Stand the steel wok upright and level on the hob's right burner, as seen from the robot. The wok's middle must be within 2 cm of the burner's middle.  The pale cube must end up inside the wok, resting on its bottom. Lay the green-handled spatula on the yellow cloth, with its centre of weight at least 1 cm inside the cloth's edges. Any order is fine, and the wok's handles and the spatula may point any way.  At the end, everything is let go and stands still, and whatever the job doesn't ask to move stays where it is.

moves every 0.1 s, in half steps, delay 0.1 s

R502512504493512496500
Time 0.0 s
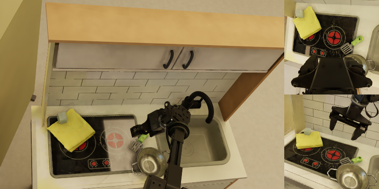C553 R561731376468594513410474465056

R508530506486528493500
R514540512479540491495
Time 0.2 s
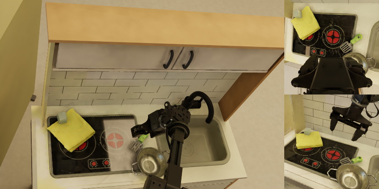C553 R562732376470595512408474472056

R516548520476542489495
R518550524476542489494
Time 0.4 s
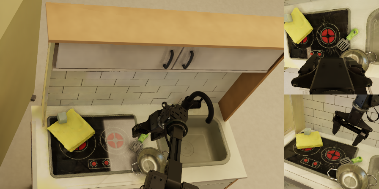C553 R564736378475597508404476488054

R517550525476544489500
R518552527476544489500
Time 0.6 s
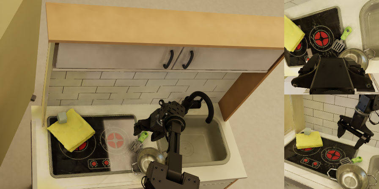C553 R566740380480598503402480506050

R517552525476544489500
R517552525474544488494
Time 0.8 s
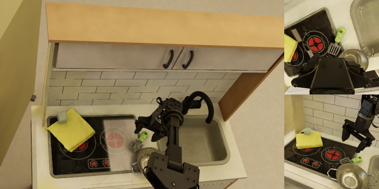C553 R567744383484599498404485523049

R517550528474542488494
R514544526479534491495
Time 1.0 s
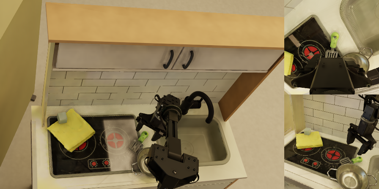C553 R569748387489599494408492539046

R513538520483530493500
R509524508491516496500
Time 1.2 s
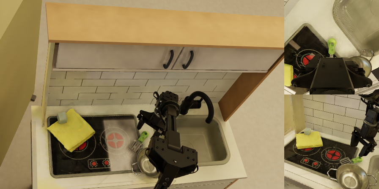C553 R571751389490599489412497548044

R504512501496504499500
R502504497
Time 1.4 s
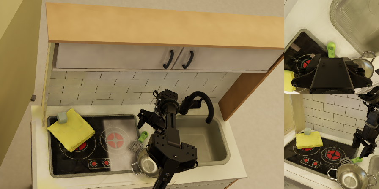C553 R571753391491599487416500554043

R501504496
R501506496
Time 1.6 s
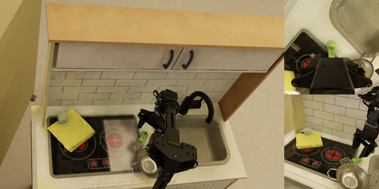C553 R571753391491599486416500554043

R501506496
R501504496
hold
R499520494
R496536488
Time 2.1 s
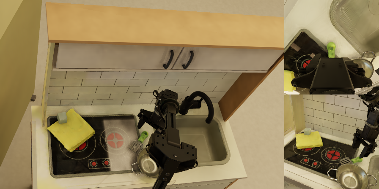C553 R571753391491599486416500554043

R496544492
R496546492
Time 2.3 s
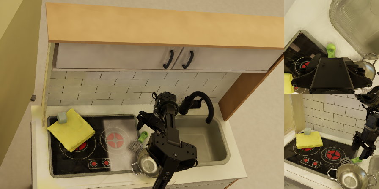C553 R571757391491599487416500554043

R494534498500502500492
R496524499497500501492
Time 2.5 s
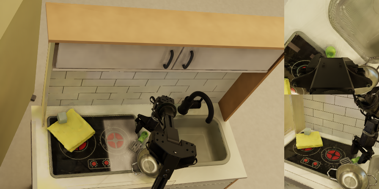C553 R571760391491599487416500554043

R496514502499500502461
R496506502500500500465
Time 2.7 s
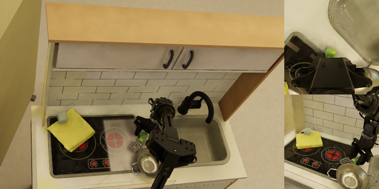C553 R571763390491599485416501554029

R497500505502500501479
R498500506502500501480
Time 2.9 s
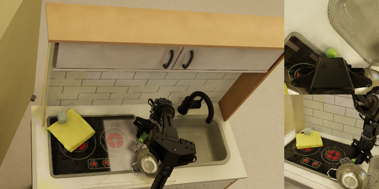C553 R571764390491598485416501554021

R489492502500500500480
R478486500
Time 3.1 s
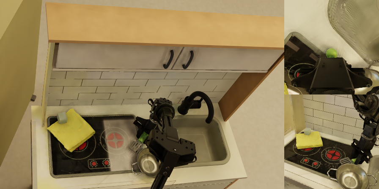C553 R571764390491598485416501554021

R476468501
R480452501
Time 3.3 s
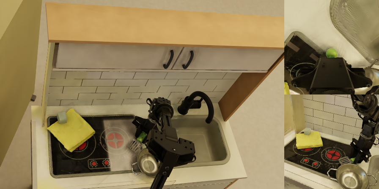C553 R569763390491598484416501554021

R479454498
R482460495
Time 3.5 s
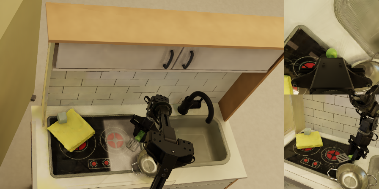C553 R567759389492598483416502554021

R487478498
R493490500
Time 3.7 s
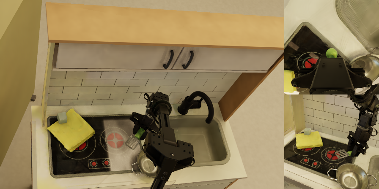C553 R566756389492598484416502554021

R497496501
R499496502
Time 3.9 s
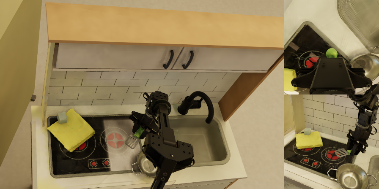C553 R566756389492598484416502553021

hold
R496498499
R498498499
R481498500
R464498500
R428498500
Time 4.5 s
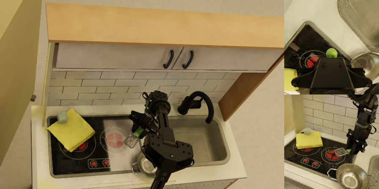C553 R564755390492598485416502554021

R403498501
R387500497
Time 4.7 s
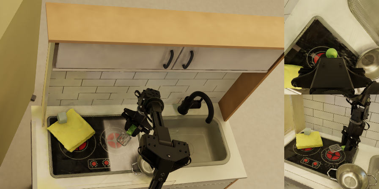C553 R557754390492599485417502555021

R381500496
R387500493
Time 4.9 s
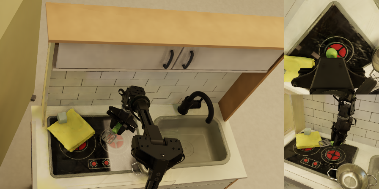C553 R545754390492598484417502555021

R398500495
R414508496
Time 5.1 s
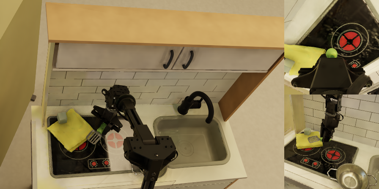C553 R535754388492598484416503555021

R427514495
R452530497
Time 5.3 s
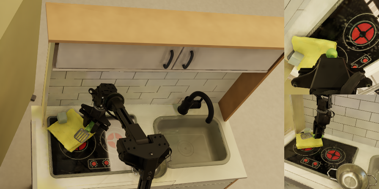C553 R527754388492598484416502554021

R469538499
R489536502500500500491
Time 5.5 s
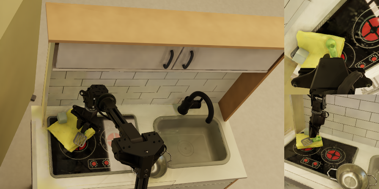C553 R523757388492598484415502553005

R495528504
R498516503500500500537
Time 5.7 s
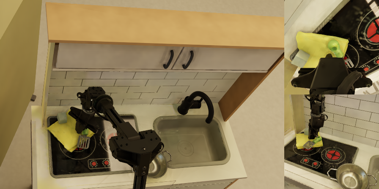C553 R522760388492598484415502553000

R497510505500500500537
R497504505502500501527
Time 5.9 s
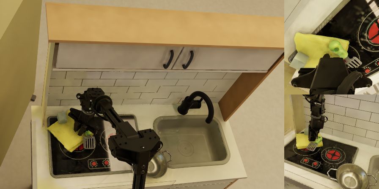C553 R522761388493598484415502553019

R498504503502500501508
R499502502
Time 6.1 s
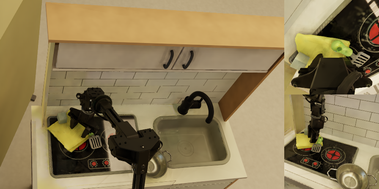C553 R522761388493598484415502553036

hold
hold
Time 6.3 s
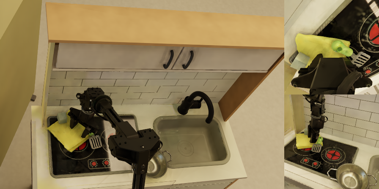C553 R522761388492599484415502553036

R498484503
R498466506
R506454509
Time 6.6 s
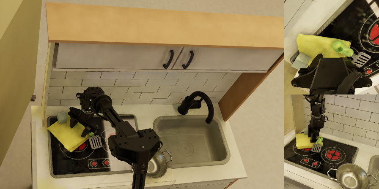C553 R521761389492599485415501553036

R518452505
R521464504506476499500
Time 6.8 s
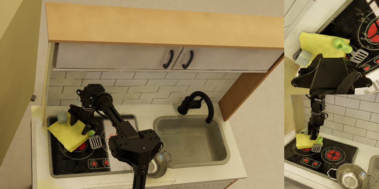C553 R521757389492598484415502553036

R521478502510452499500
R521490502511446498500
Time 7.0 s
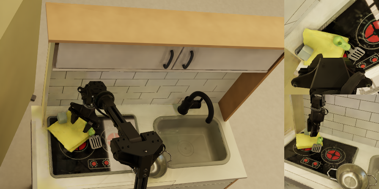C553 R522754389493599485410500543036

R522492503511446498500
R524494504510446499500
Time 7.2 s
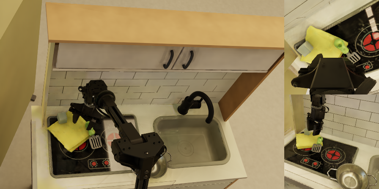C553 R523752389496599488403499525036

R526496500510448499500
R528496502511446498505
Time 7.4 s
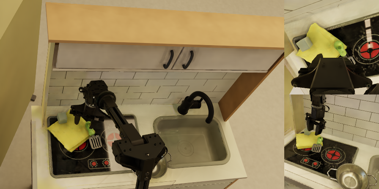C553 R525752389497600491400498504036

R525496502511446498505
R524496504511448498500
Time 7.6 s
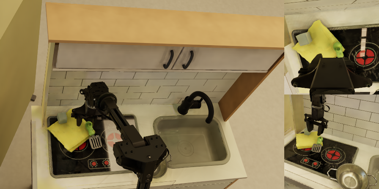C553 R526751389499600494401498483039

R528498502509450497500
R521498502506472499500
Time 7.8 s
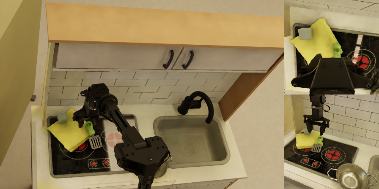C553 R527751390500600498407499464041

R516496501
R513498502
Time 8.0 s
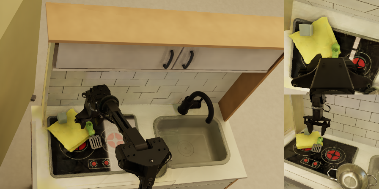C553 R528751390500600499410500457041

R512498503
R512498503
R512500500
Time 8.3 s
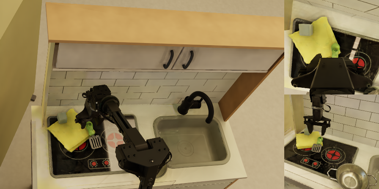C553 R529751390500600499410500457041

R509500501
R506498502
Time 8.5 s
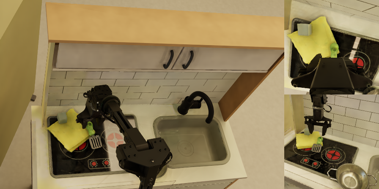C553 R529751390500600499410500457041

hold
hold
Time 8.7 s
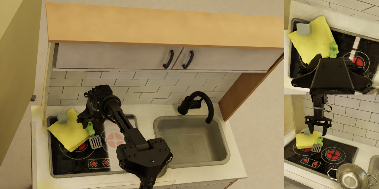C553 R530751390500600500410500457041

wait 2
R502518497
R504534493
R504546493
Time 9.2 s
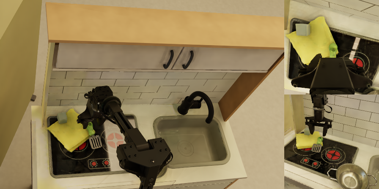C553 R530752390500600501410500457041

R501546498
R500538500497500498493
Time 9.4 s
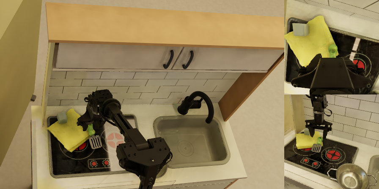C553 R530756390500600502410501457041

R502530501497500498493
R499516504500500500462
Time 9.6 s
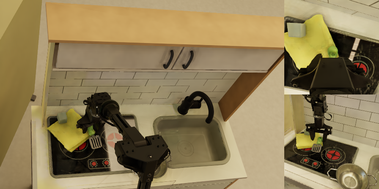C553 R530759390500600501410501457037

R498508503499500502465
R499504502497500501479
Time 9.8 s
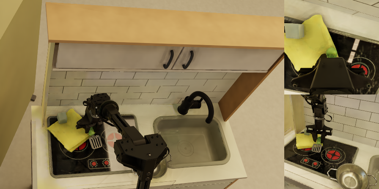C553 R530760390500600502410501457021

R498502503498500499480
R498492503498500499480
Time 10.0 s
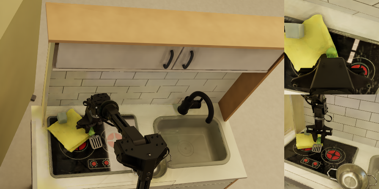C553 R530760390501600501410501456021

R498482503
R488468500
R478454500
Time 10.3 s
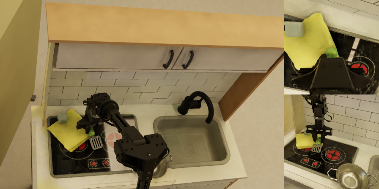C553 R531760389501600499410501456021

R475458498
R479468496
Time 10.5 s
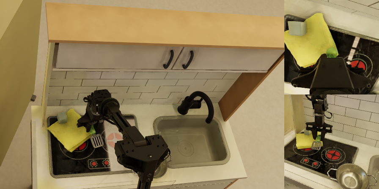C553 R531757389502600498410501456021

R485482497
R485492497
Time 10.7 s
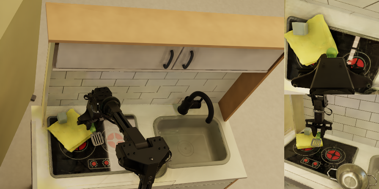C553 R530754389501600499410501457021

R488496500
R490496501
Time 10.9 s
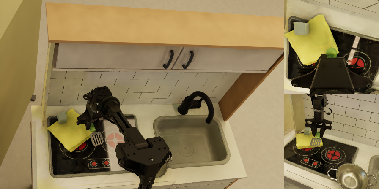C553 R530753389501600499410501457021

R488496500
R489496498
R491498499
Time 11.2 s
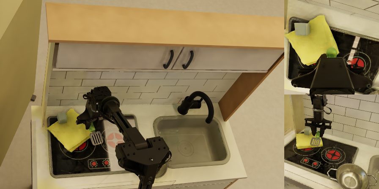C553 R529753389501600499410501457021

R494498501
hold
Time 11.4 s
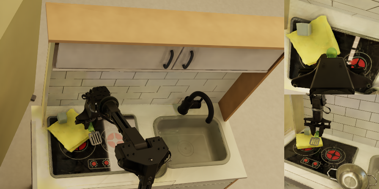C553 R529753389501600499410501457021

hold
hold
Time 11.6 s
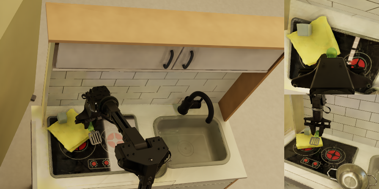C553 R529753389501600499410501457021

R485504497500516500490
R467508495500530500490
R459518497502532501490
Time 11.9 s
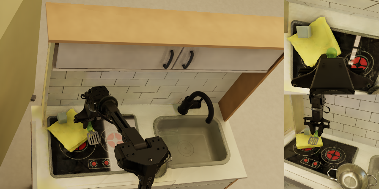C553 R527752389501600500406501466021

R459530497502532501490
R473540497497518501490
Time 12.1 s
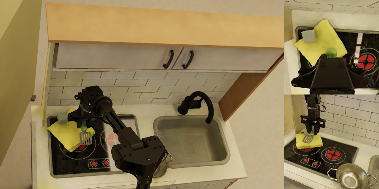C553 R523753389501600500402501478021

R481544500
R492536504
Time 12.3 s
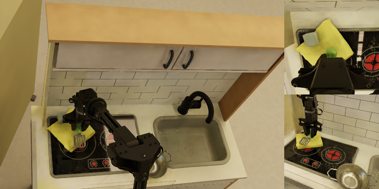C553 R521756388502600499402501482021

R497526505
R497514505500500500517
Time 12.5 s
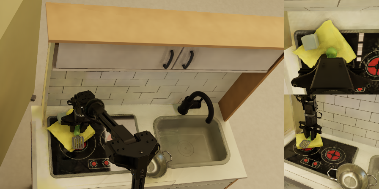C553 R520760389502600499402501482021

R498512503500500500517
R500510500500500500514
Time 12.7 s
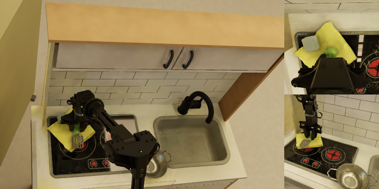C553 R520760389501600499402501482023

R498504499
hold
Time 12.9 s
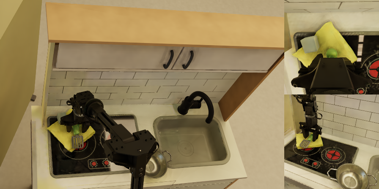C553 R520761389502600499402501482036

hold
hold
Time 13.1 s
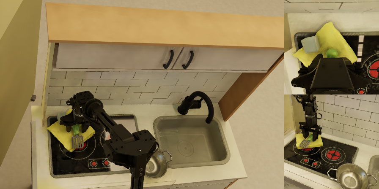C553 R520761389501600499402501482036

hold
hold
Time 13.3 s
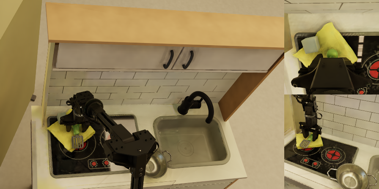C553 R519761389501600500402501482036

hold
R499484504
R494464508
R511452505500504500500
R528448497499506497500
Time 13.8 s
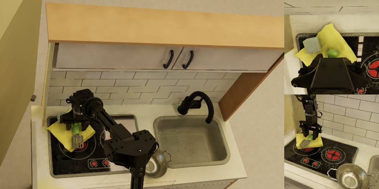C553 R519759390502600499402501482036

R558458488498518492500
R580476476496528488500
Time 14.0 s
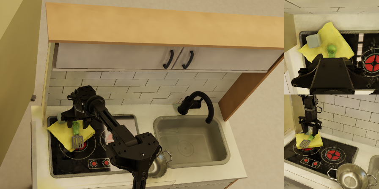C553 R520755389502600499402501482036

R606488470493536486500
R628496462489544481500
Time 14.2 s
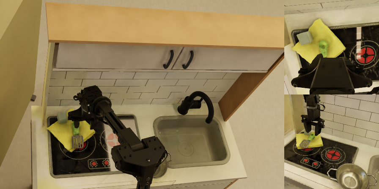C553 R527752387506600498400506492036

R631496462490546482494
R629496461490546482494
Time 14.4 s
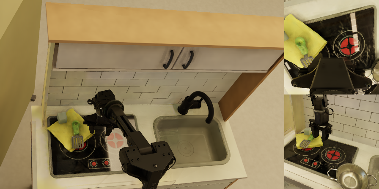C553 R539752384512599494401513507035

R620500464490542482495
R609502466491538485500
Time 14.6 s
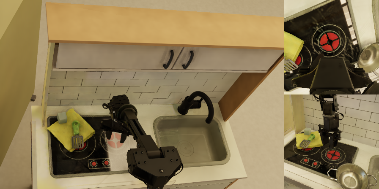C553 R551752380517598489404519521031

R581504472493528488500
R556500480496522492500
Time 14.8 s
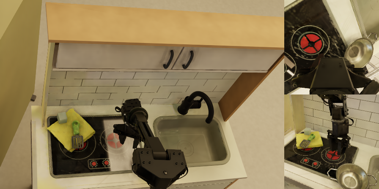C553 R560752378521597485408525530030

R528500490496512495500
R516498494497506498500
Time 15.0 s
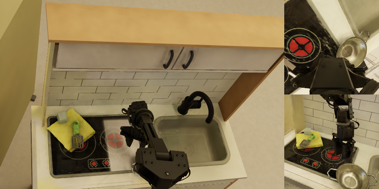C553 R564752377522596483410527535030

R511498495
R509500497
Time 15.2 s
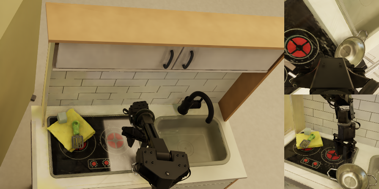C553 R564752377522596482411527536030

R508500496
R507498497
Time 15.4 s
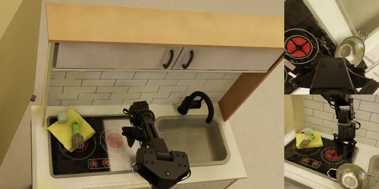C553 R564752377522596482411527536030

R507500497
R504500498
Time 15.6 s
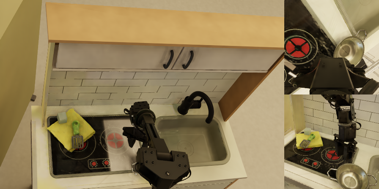C553 R565752376522596482411528537030

hold
hold
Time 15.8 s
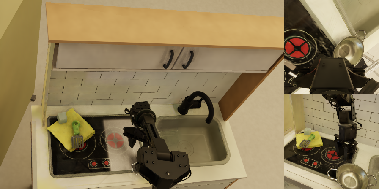C553 R565752376522596481411528537030

hold
R503516492
R507532486
R510540485
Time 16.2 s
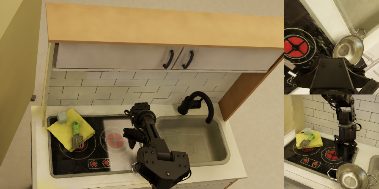C553 R566753375522596481411528537030

R510538492
R508532496500500500490
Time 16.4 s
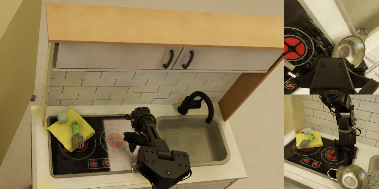C553 R567757374522596481411528537030

R506524499500500500490
R503514499500500500474
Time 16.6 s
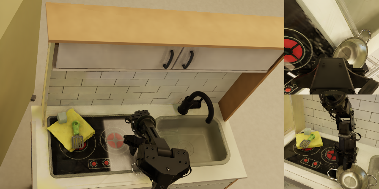C553 R567759374522596481411528536024

R500508500500502500479
R501504503500502500492
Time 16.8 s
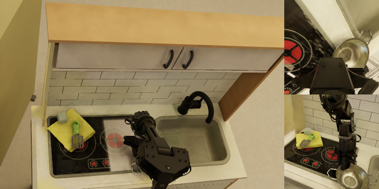C553 R568760374523596481411528536007

R499504504500500500495
R498492506500500500495
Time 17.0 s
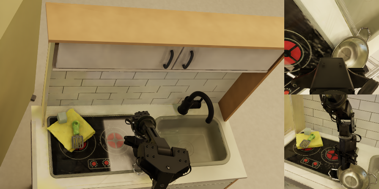C553 R568760374523595481411528536006

R498480503500502500495
R488466507
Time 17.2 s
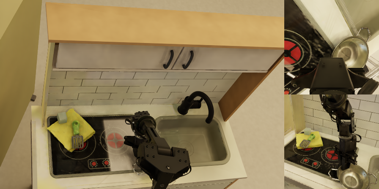C553 R568760373523595480411529536006

R481456511
R480458516
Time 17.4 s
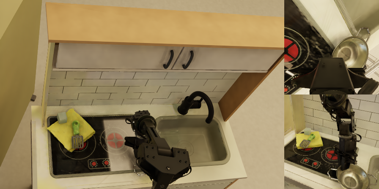C553 R568758373524594477412531537006

R482468510
R485484505
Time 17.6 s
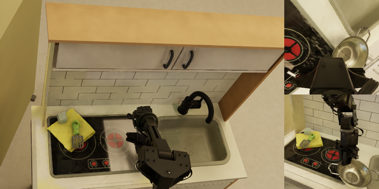C553 R568754373523595477413531538006

R488492507
R488496507
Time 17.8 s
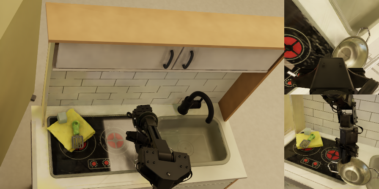C553 R568753373523595478413531538006

R489496505
R489494505
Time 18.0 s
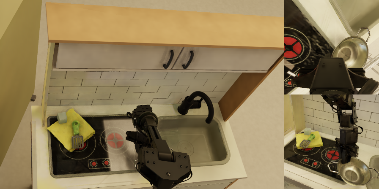C553 R567753373523595478413530538006

R493498503
hold
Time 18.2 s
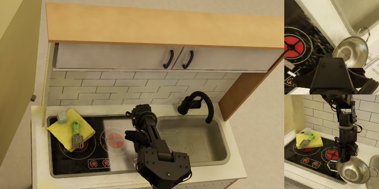C553 R567753374523595479412530538006

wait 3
R487500513501504498495
R471500522503508495495
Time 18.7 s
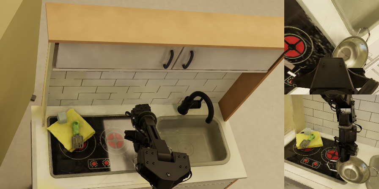C553 R566752374523595479413530538006

R448504540504514491495
R429508549503518488495
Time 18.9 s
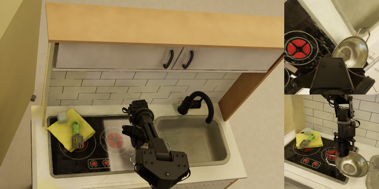C553 R563751378524595481415530544006

R423510555504518486495
R425510551503518485495
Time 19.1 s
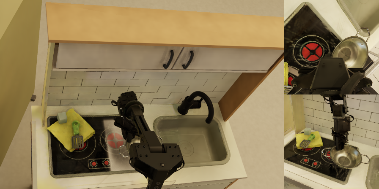C553 R556751383527595481420533551006

R439522541502516487495
R450534532503514488495
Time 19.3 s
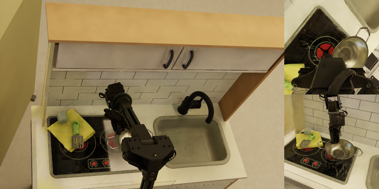C553 R548752388529594481426535557006

R469544518500508493495
R486546510
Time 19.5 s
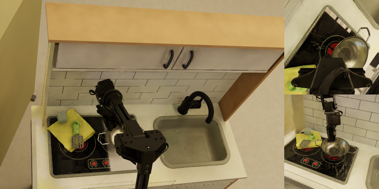C553 R543755391531593480430536561006

R498538506
R498528506
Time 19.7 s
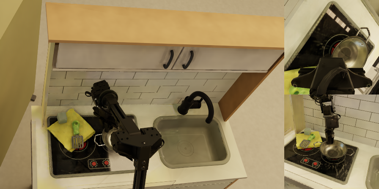C553 R542759391532592478430538561006

R501516506501500498522
R501510506501500498522
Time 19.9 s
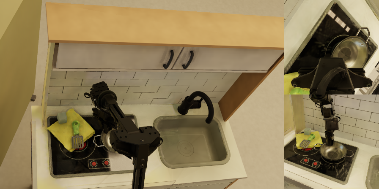C553 R542761392532592478430538561008

R502506504501500498516
R503506502
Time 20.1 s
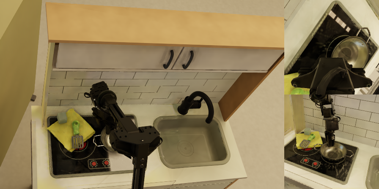C553 R542761392532592479430538561025

R504504501
R503506499
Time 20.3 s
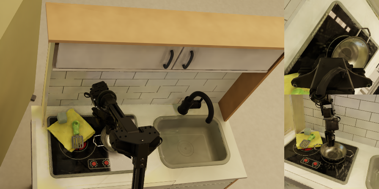C553 R542761392532592479430538561026

R500506500
hold
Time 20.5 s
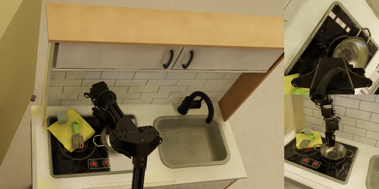C553 R542761393532592479430538561026

hold
hold
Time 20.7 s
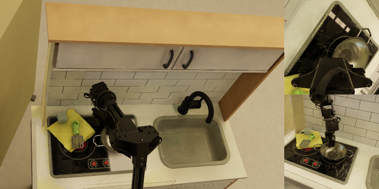C553 R542762393532592479431538561026

hold
R496486507
R490472512
R473454516504504505500
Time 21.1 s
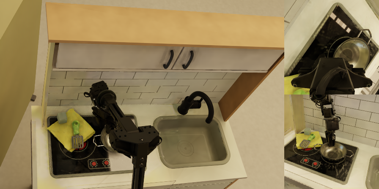C553 R542760394532593480431537561026

R460444510507510507500
R438448500514524514509
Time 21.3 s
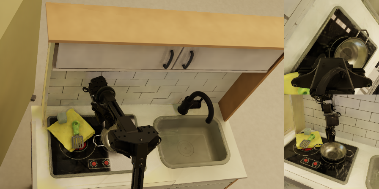C553 R540757395532593480432537563026

R418454494520534520509
R410470495522536522511
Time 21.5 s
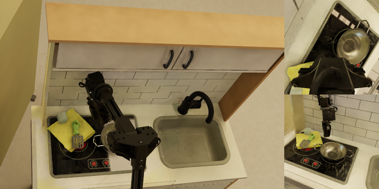C553 R533753395525595482438530572032

R406484498522534522507
R411498501520532520509
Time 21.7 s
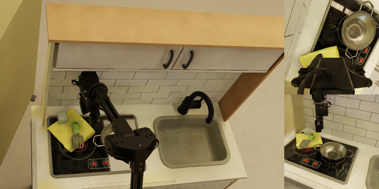C553 R525751394517598486448521583038

R415502502520530520506
R437502501514520514505
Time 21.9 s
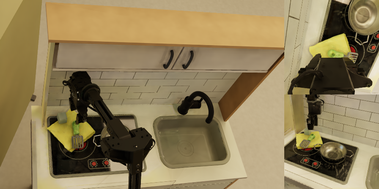C553 R516751395509599493457510590044

R457504500508512510500
R478502500503506507500
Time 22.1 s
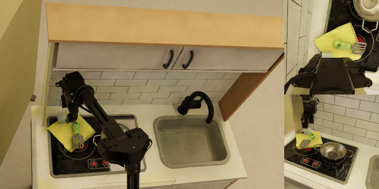C553 R511751396504600497463504593046

R493498500
R496496499
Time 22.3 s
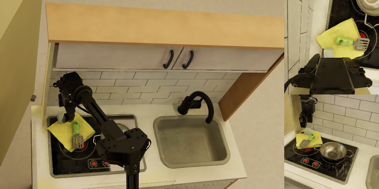C553 R509751396503600499464502593047

R497496501
hold
hold
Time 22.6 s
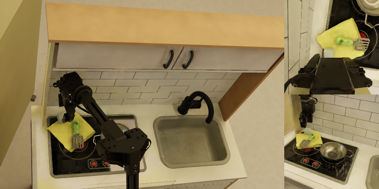C553 R509751396502600499464502593047

hold
hold
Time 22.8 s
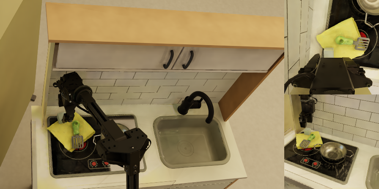C553 R509751396502600499464502593047

hold
R499516497
R502534494
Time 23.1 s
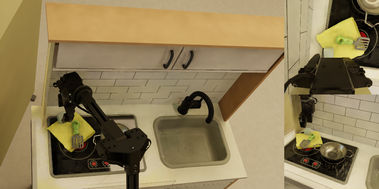C553 R509751396502600499465502593047

R502544497
R499550497
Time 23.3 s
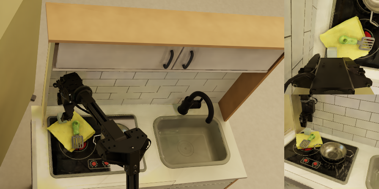C553 R508752397500600502464498593047

R498542499497500498493
R498530499497500498493
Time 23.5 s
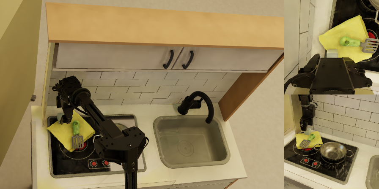C553 R508757397500600502464498593046

R500518500498500499460
R500510500498500499460
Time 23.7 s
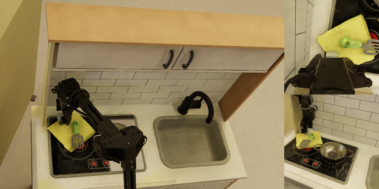C553 R508759397501600501464499593041

R499504502500500500473
R499502502500500500476
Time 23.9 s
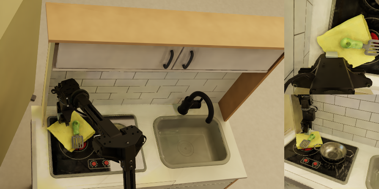C553 R508760397501600500464500593025

R499490502498500499476
R498476503498500499476
R508456506
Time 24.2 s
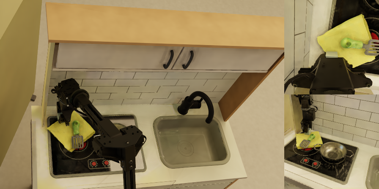C553 R508759397501600501464500593025

R518440505
R524448499
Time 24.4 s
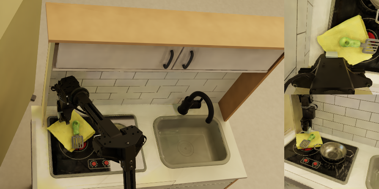C553 R508756397502600498465502593025

R522458495
R513478494
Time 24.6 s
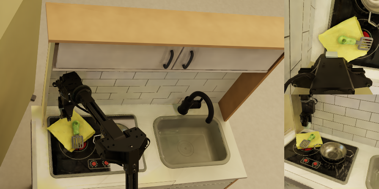C553 R508750397501600500464500593025

R510490499
R512500500
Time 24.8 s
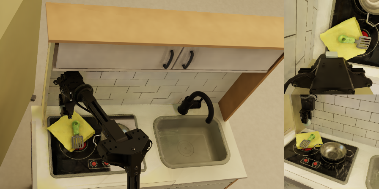C553 R508748397500600502464498593025

R509500501
R509500501
R511500502
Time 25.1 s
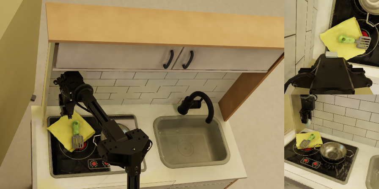C553 R508748397500600502464499593025

R509500501
R506500502
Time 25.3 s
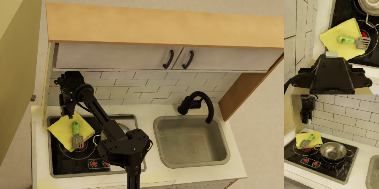C553 R508748397500600501464499593025

hold
hold
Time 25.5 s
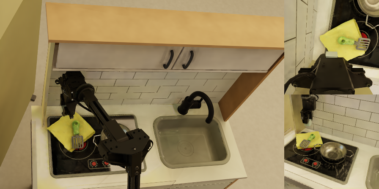C553 R509748397500600501464499593025

hold
R516500494
R531502489
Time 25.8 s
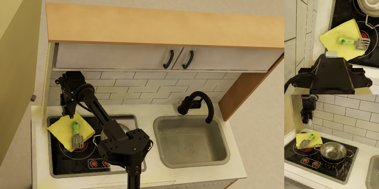C553 R509748397501600501464500593025

R559500486
R580498484
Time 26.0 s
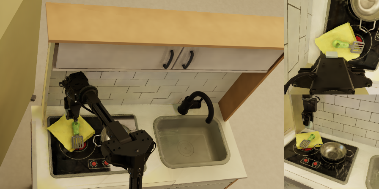C553 R514748394502600499463502593025

R600498480
R608498478
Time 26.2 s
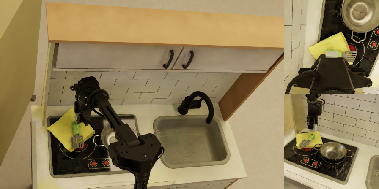C553 R522749392502600498462502593025

R607498475
R600498475
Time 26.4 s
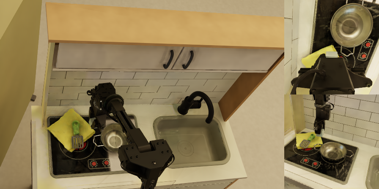C553 R533749390501600498462502593025

R579506478
R563516481
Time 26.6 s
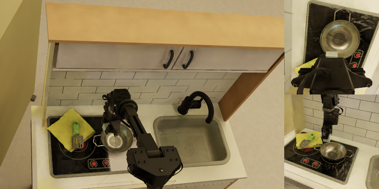C553 R542749387501600498463502593025

R538536486
R520550494
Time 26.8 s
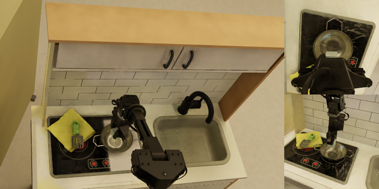C553 R548751386501600499463501593025

R507550500
R501546503
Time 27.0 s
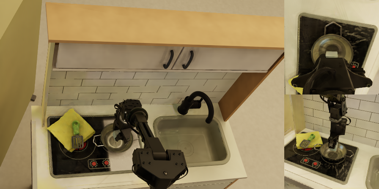C553 R549755386501600501464499593025

R498534506
R499526504
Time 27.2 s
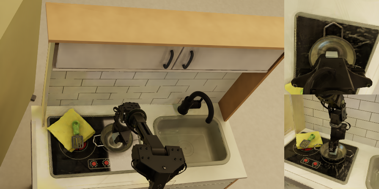C553 R549758386501600501464500593025

R499516502500500500514
R499508504500500500514
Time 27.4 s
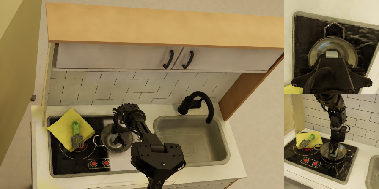C553 R549760386501600500463500593025

R498504503500500500512
R498504503
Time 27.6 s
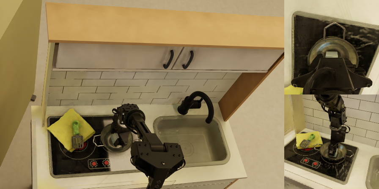C553 R549761386501600500463500593036

hold
hold
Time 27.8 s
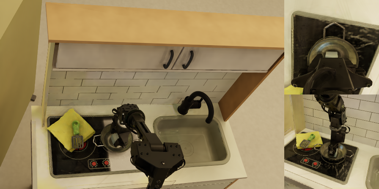C553 R549761386501600500463500593037

hold
hold
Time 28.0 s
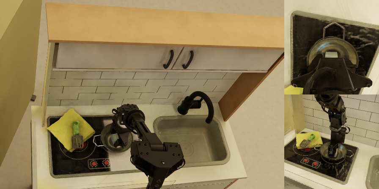C553 R549761386501600500463501593037

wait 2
R499486504
R499470509
R501444506
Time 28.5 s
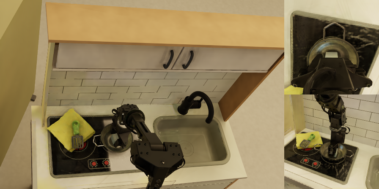C553 R549761386501600499463502593037

R501426503
R504418491504500501513
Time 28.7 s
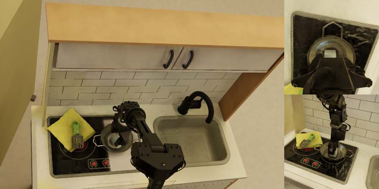C553 R549757386501600497464504593037

R505420477504500501513
R504442472503500499513
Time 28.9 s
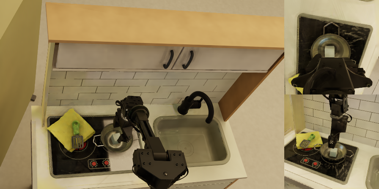C553 R550749385501600498464502593046

R505460474503500499507
R503480485
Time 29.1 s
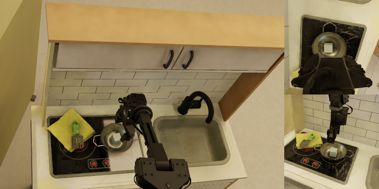C553 R550743383501600501464500593053

R503492492
R502496497
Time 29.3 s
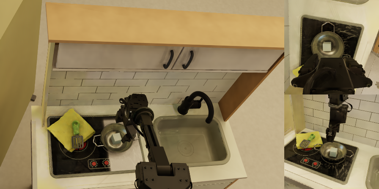C553 R550741383501600501464499593055

R502498497
R503498495
R502498497
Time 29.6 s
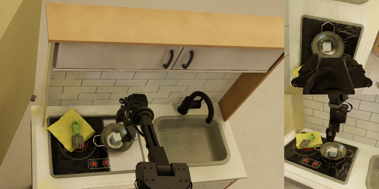C553 R550741382501600501464499593055

R501498498
hold
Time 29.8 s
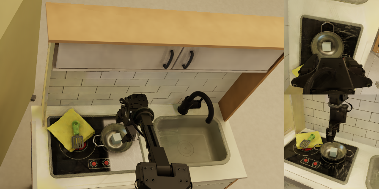C553 R550741382501600501464499593055

hold
hold
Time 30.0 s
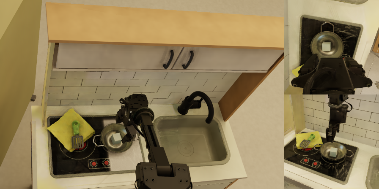C553 R550741382501600501464499593055

hold
hold
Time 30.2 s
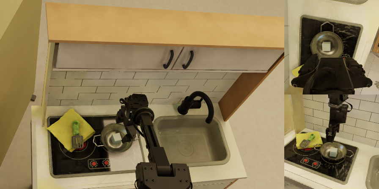C553 R550741382501600501464499593055

hold
hold
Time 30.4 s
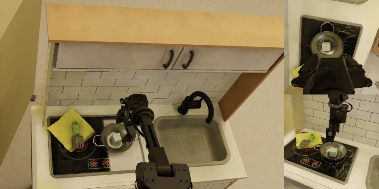C553 R550741382501600501464499593055

hold
hold
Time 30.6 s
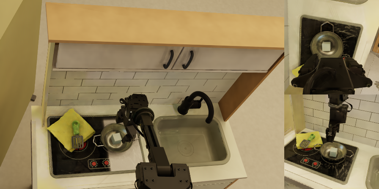C553 R550741382501600501464499593055

hold
hold
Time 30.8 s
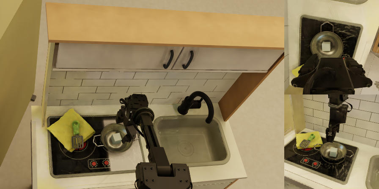C553 R550741382501600501464500593055

done
